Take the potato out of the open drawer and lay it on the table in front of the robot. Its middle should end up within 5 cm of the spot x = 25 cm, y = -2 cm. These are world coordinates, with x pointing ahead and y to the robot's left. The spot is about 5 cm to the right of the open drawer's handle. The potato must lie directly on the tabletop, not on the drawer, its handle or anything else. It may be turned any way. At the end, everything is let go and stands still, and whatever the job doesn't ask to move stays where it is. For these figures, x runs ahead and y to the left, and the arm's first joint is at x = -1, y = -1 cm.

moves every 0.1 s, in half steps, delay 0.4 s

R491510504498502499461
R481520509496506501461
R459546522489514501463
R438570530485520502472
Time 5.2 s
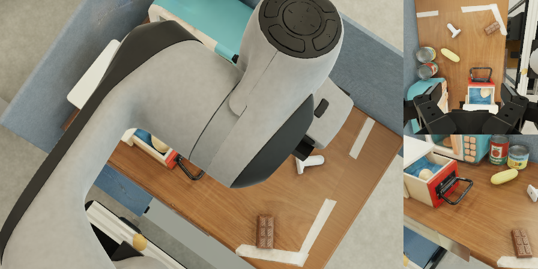C578 R519682293500600498442498419085e450598198

R415598543480526505481
R402616547478530506490
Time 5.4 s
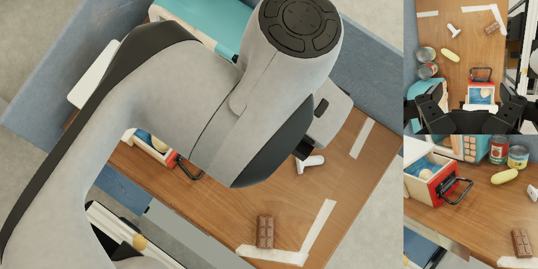C578 R519682293500600498442498419078e450598198

R397626548476532506500
R398630546476534506500
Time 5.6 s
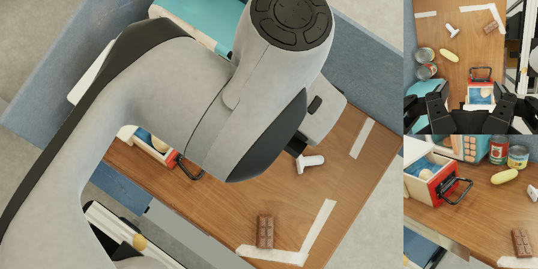C578 R517684294500600495439496421061e450597199

R403630541476534506500
R406630538475536508500
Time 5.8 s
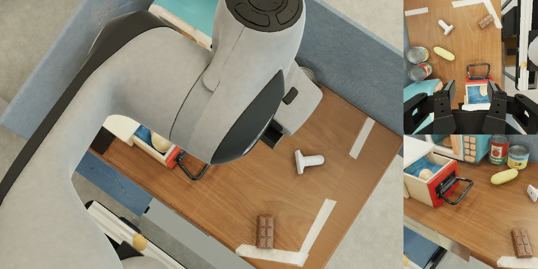C578 R513688296500600492436494423047e451596202

R415626530477534508500
R424620526479532509500
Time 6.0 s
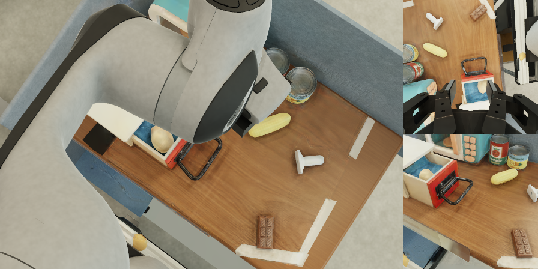C578 R506696299498599486431489429046e453594207

R436606520481528507500
R446596516484524506500
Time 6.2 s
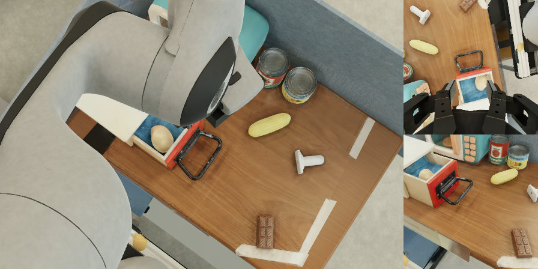C578 R497708302496598480424484437046e458592216

R457580511486520504500
R465568507490516506500
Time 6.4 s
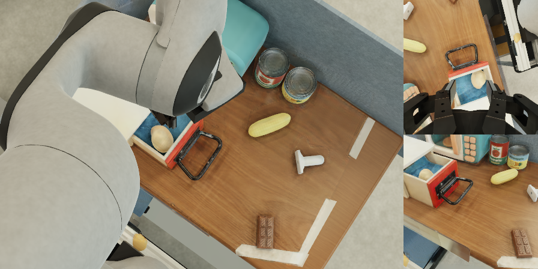C578 R491717304493597475420480444046e462591224

R474550505493510504500
R480538505495506503500
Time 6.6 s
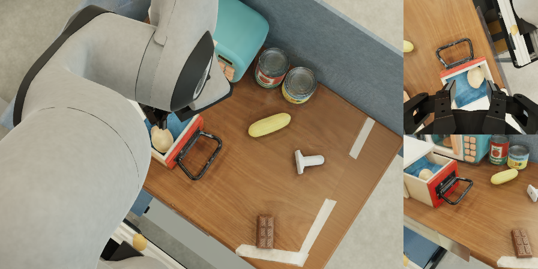C578 R487724304491595471417477450046e466591232

R484524506
R486514506
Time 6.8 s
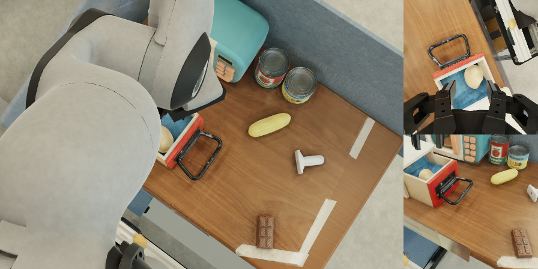C578 R485730304489594469415474455046e469591238

R488508505
R490506506
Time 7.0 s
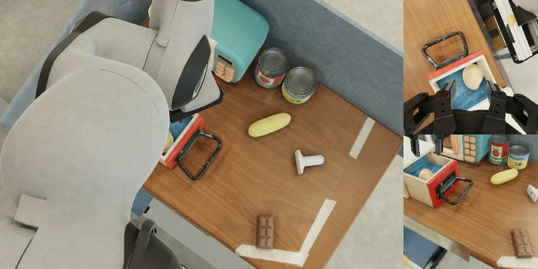C578 R484734304487594467414473457046e471592241

R491506504
R489506503
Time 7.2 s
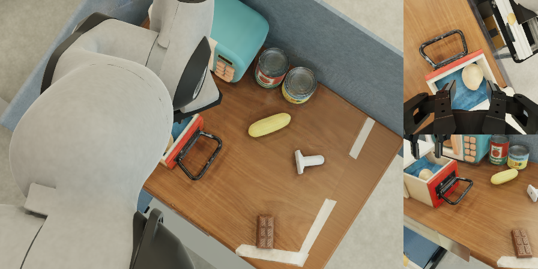C578 R483735304486593467414472457046e472592243

R491506504
R493506502
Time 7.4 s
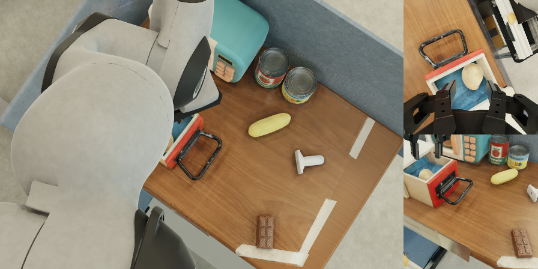C578 R483735304486593467414472457046e472592243

R498504501
hold
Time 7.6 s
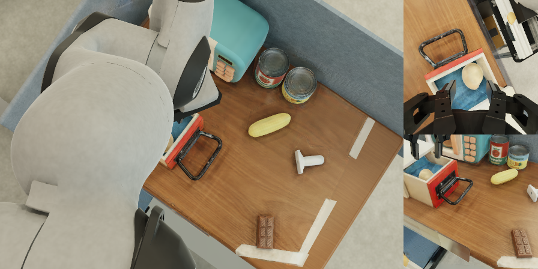C578 R483735305486593467414472457046e472592243

hold
hold
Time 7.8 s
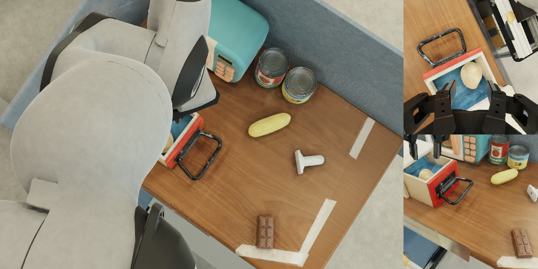C578 R482735305486593467414472458046e472592243

hold
hold
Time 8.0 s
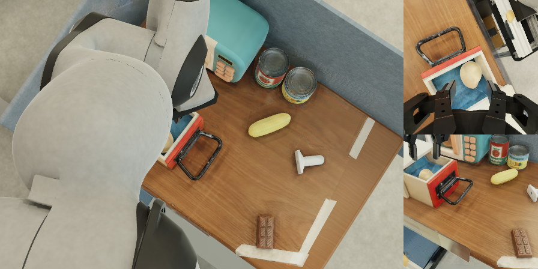C578 R482736305486593466414472458046e473592244

R499506496
R498514493
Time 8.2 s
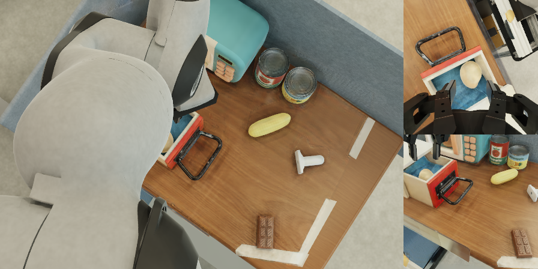C578 R482736305486593466414472458046e473592244

R497526489502502501500
R496536484
R495540480
R495540480501502502500
R497534482
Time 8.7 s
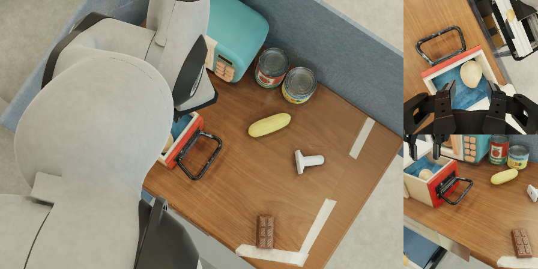C578 R482737305486593467414472458046e473592245

R496530484
R498524485
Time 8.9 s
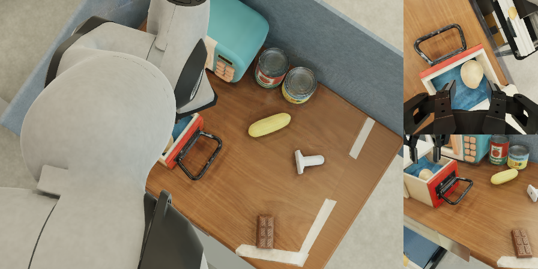C578 R481738305486593467413472458046e474593246

R498520485
R500514485
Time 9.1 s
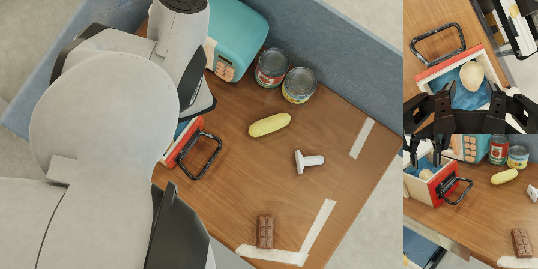C578 R481742304485593468413472459046e475593248

R501512488
R503508490
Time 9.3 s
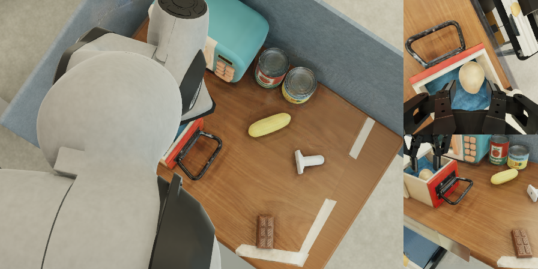C578 R480744303485593468413472459046e476594249

R503504490
R503504490
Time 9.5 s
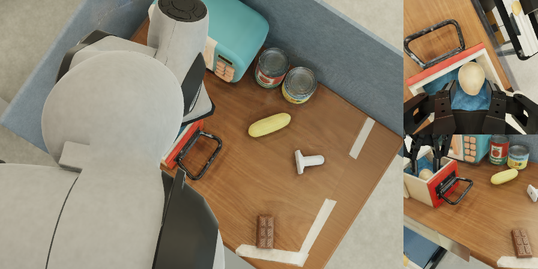C578 R480745303484593468414471459046e476594250

R503502490
R503502490
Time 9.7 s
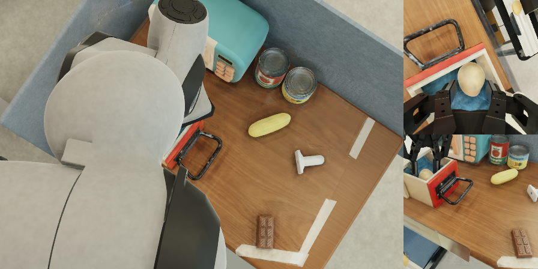C578 R480746303484593468414471459046e477594250

R503502490
R504500493
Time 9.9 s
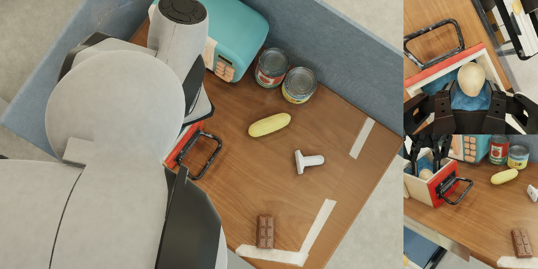C578 R480746303484593468414471459046e477594251

R504500495
R503498497
hold
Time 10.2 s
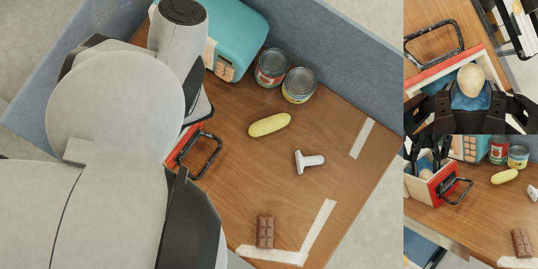C578 R480746302484593468414471459046e477594251

hold
hold
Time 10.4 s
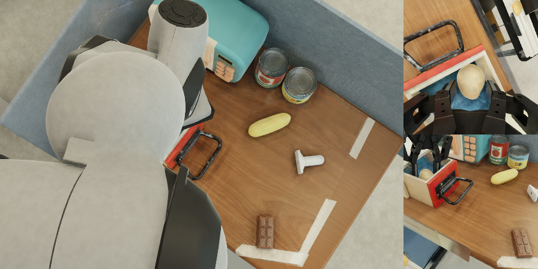C578 R480747302484593468413471459046e477594251

hold
hold
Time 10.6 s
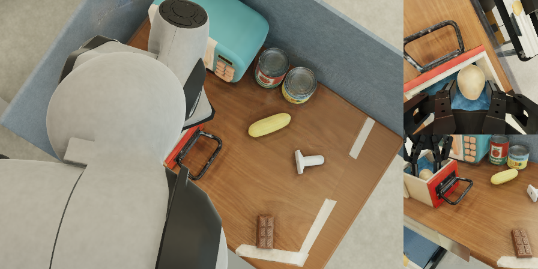C578 R480747302484593468413471459046e477594251

hold
hold
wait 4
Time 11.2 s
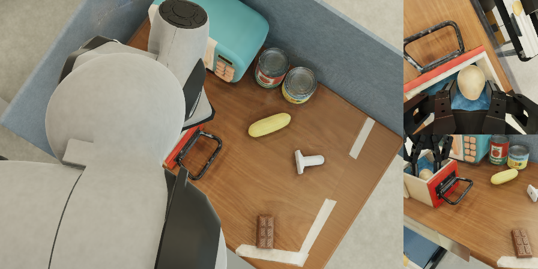C578 R480746302484594468413472459046e477594250

R500500500500500500460
R500500500500500500460
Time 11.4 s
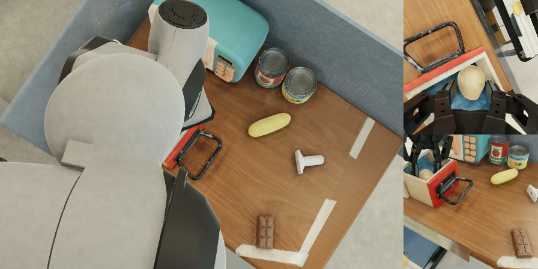C578 R480746302485594468413472459046e477594250

R500500500500500500460
R499500502500500500464
R499500502500500500465
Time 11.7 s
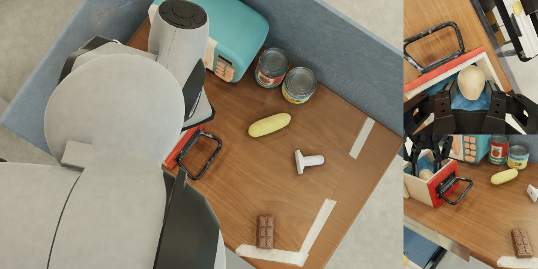C578 R480746302485594468413472459046e477594250

R499500502500500500465
R499492504
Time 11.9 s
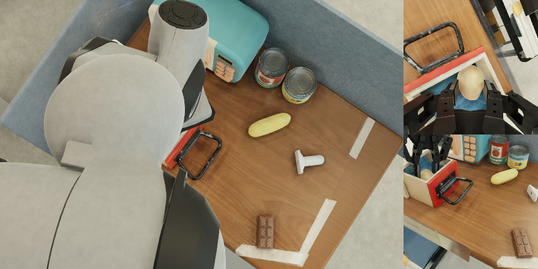C578 R480746301485594468413472459036e476594250

R498486506
R498468508
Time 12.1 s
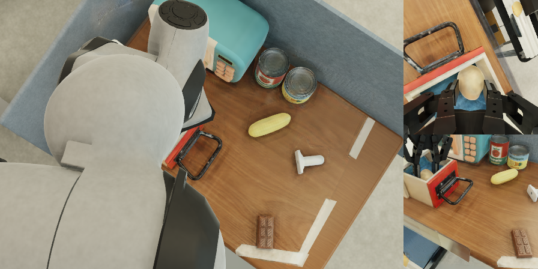C578 R480746301485594468413472459035e476594250

R497452510
R502430509
R504412509
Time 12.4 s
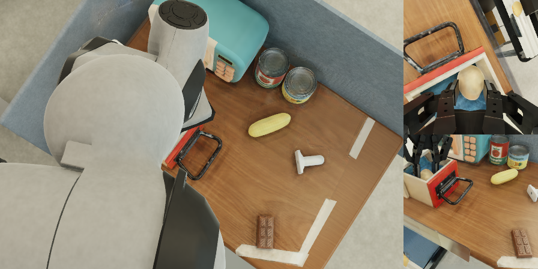C578 R480746301485594468413472459035e476594250

R524402490
R543400473
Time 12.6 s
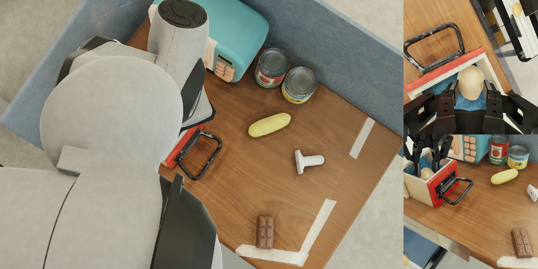C578 R481745302485594468413472459035e476594249

R571426447
R588452429
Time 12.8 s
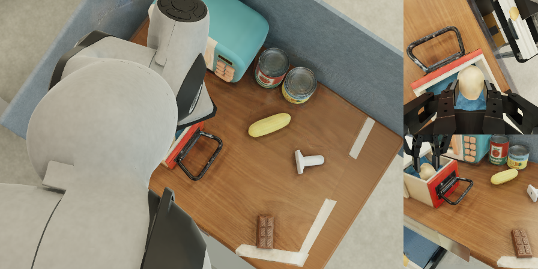C578 R481740302486594468413473459035e473592245

R597494413
R599522407
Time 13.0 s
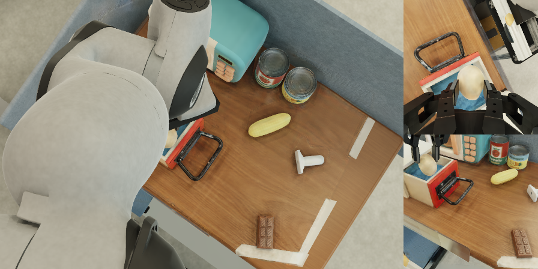C578 R483734301486594467413473459035e470591239

R588548415
R581564427
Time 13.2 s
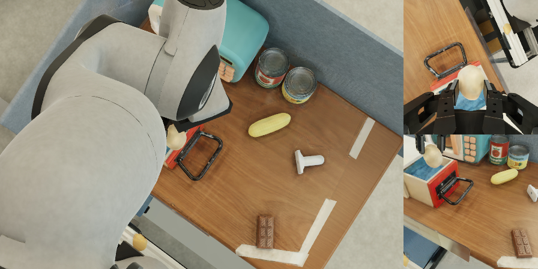C578 R489728299486594468413473459035e468591233

R566576444
R556584455
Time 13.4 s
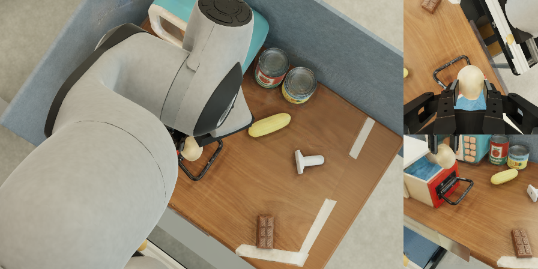C578 R496727292485594469413472459035e467590229

R542588470
R533588480
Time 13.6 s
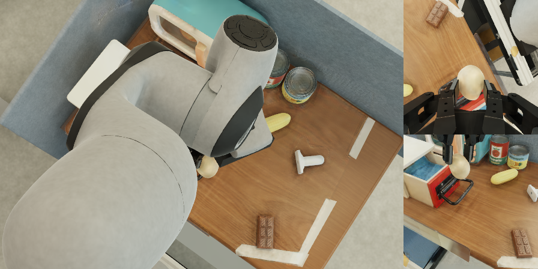C578 R503729285485594468413472460035e467590229

R522582489
R514578494
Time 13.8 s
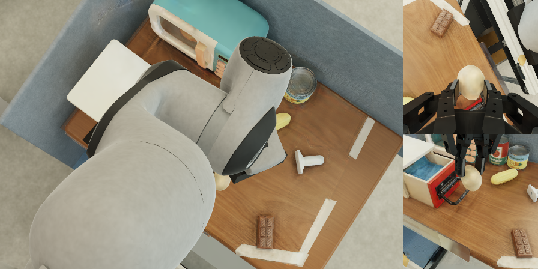C578 R508734281485594469413473460035e470590231

R511568499
R508558500
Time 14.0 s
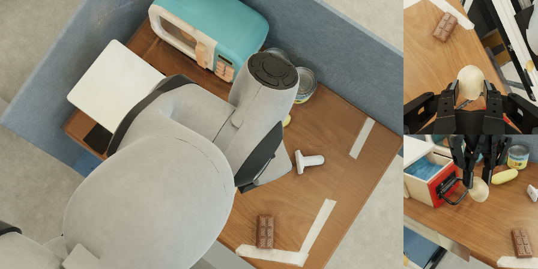C578 R511739278486594469413473459035e474591234

R507546504
R509538507
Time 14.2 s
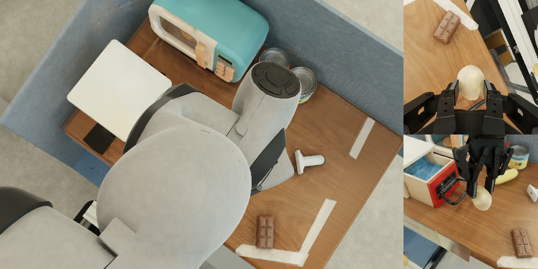C578 R512743277486594469413473459035e478591238

R510526509
R512520510
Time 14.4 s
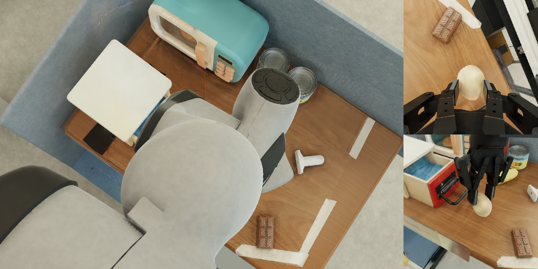C578 R512749276485594469414472458035e482593242

R512514510
R512512508
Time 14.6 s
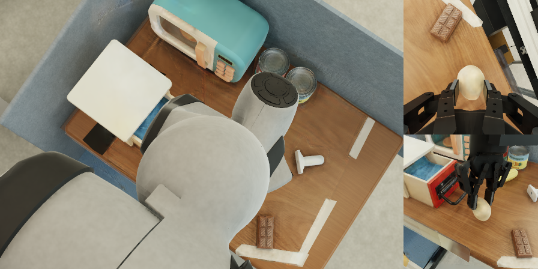C578 R512751275485594468414472458035e485594244

R510512507
R510512507
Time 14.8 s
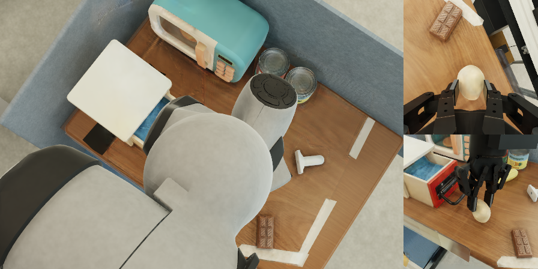C578 R512753275485594468414471458035e486594245

R509512507
R505510504
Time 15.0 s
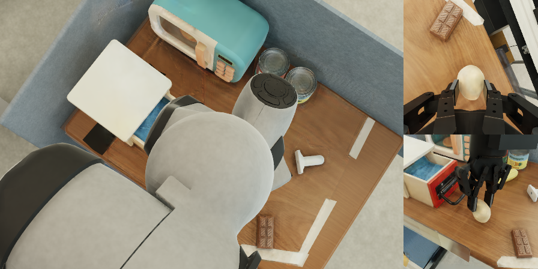C578 R512753276485594468414471458035e486594245

R503506503
hold
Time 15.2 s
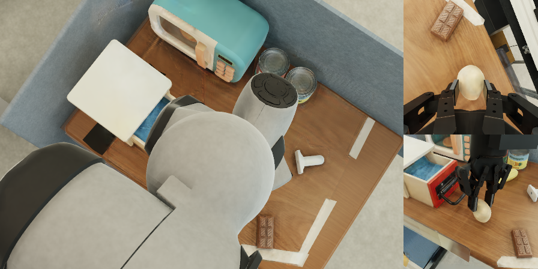C578 R512753276485594468414472458035e487594246

hold
hold
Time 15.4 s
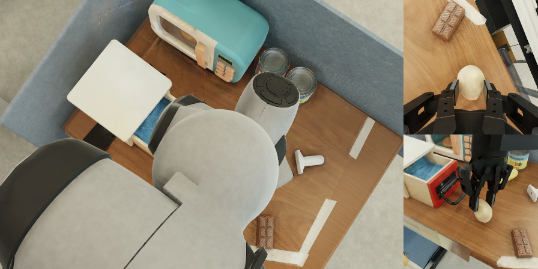C578 R513754276485594468413472459035e488595247

hold
hold
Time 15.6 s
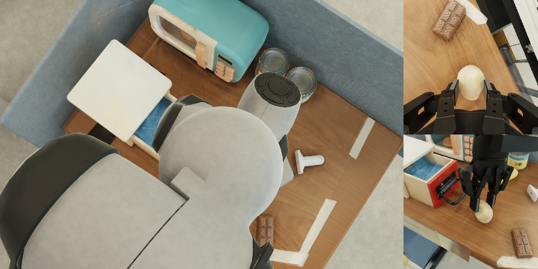C578 R513754276484593468413472459035e489595247

R498498499500498500540
R498498499500498500540
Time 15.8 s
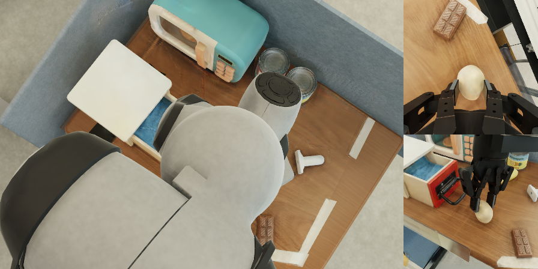C578 R514755277484593468413472459035e489595248

R498496499500500500540
R498496499500500500540
R498490501500500500534
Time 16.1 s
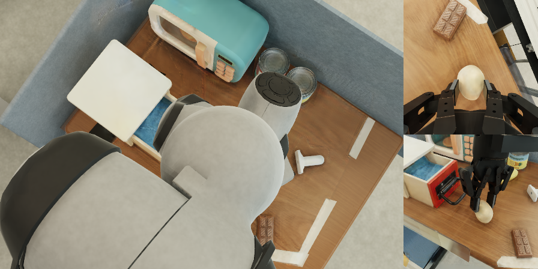C578 R514755277484593468413472459035e489595248

R499486502500500500526
R500468506500500500518
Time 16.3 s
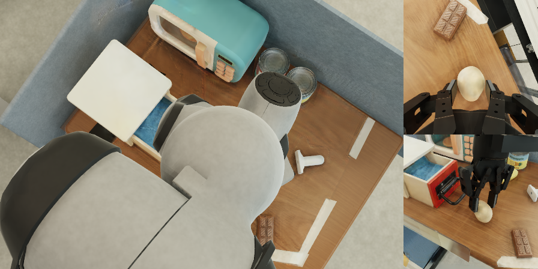C578 R514755277484593468413472459047e489595248

R502452509500500500510
R503426511
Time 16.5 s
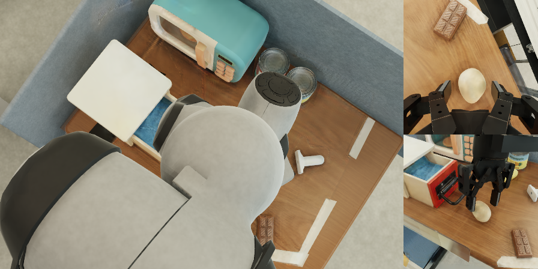C578 R514755277484593468413472459063e489595248

R502408515
R500400516
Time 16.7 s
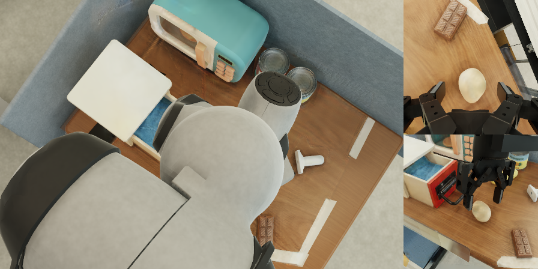C578 R514754277485594468413472459080e488595247

R497402518
R492422514
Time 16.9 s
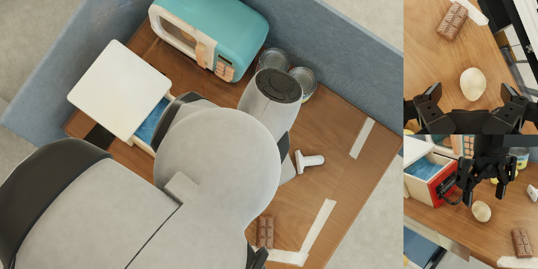C578 R515752277486594468413472459085e487594246

R487440511503498505500
R484464506502498507500
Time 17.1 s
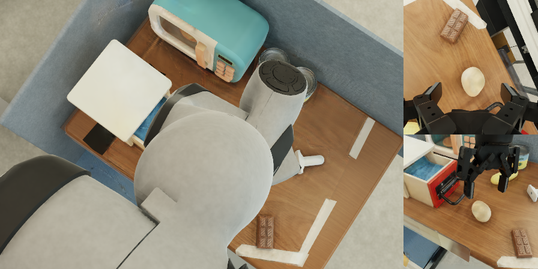C578 R516746278486593467413473460085e483593242

R481480503500498506500
R481490503500498508500
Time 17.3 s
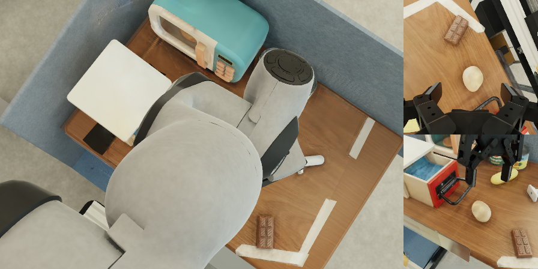C578 R517740280487594467412474460085e478591238

R481492503500498508500
R481494503502498509500
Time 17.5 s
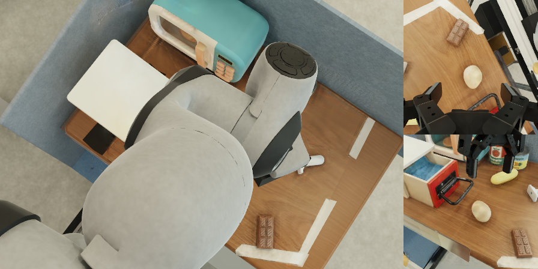C578 R518735280488594468412475460085e475591235

R482494503502498509500
R486494504500498506500
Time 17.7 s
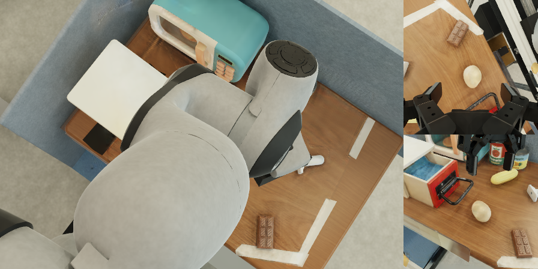C578 R518734280488594468412475460085e474591234

R491494502
R498494501
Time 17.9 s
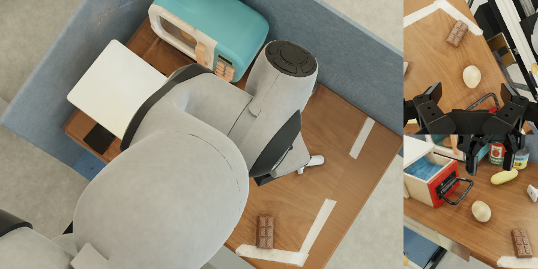C578 R517734280487594468412474460085e474591234

hold
hold
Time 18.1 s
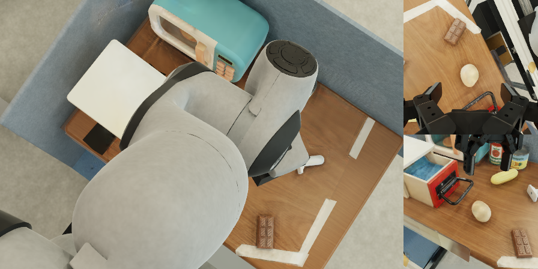C578 R516734280486594468413472459085e474591234

hold
hold
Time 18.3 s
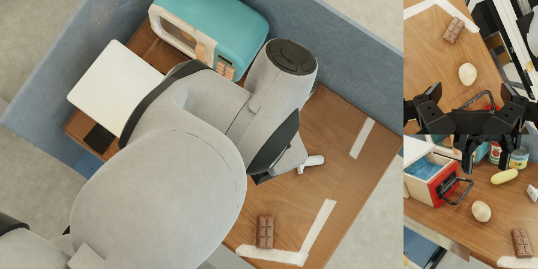C578 R515734281485593467413472459085e474591234

hold
hold
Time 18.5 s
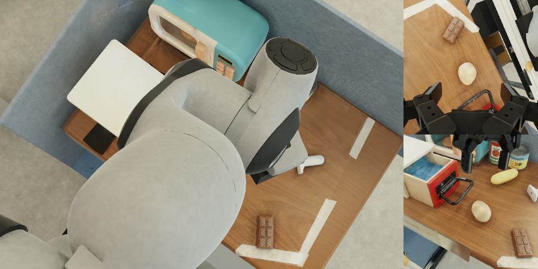C578 R515733281485593468414471459085e474591234

hold
hold
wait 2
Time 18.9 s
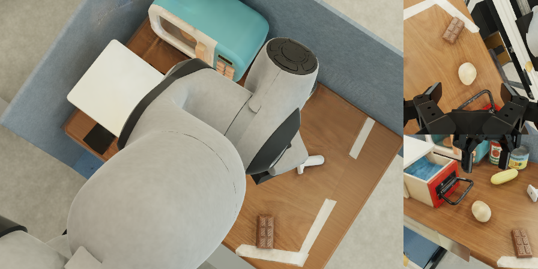C578 R515733281485593468413471459085e473591233

hold
hold
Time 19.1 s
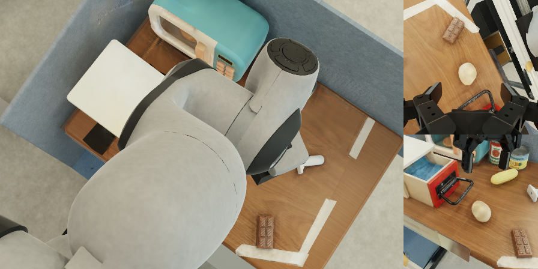C578 R515733281485593468413471459085e474591233

hold
hold
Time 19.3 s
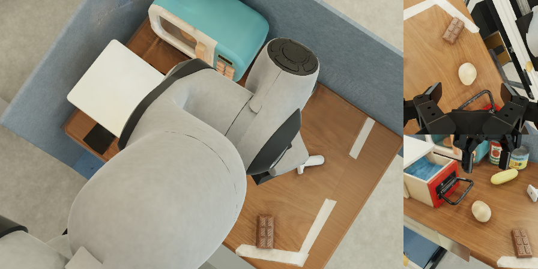C578 R515733281485593468413471459085e474591233

hold
hold
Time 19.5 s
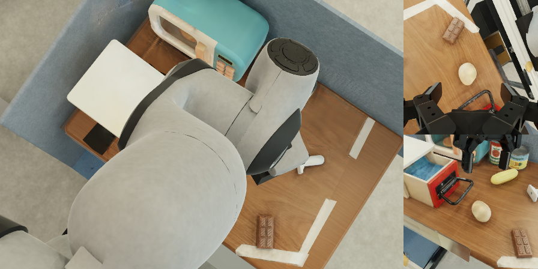C578 R515733281485593468413471459085e474591233

done
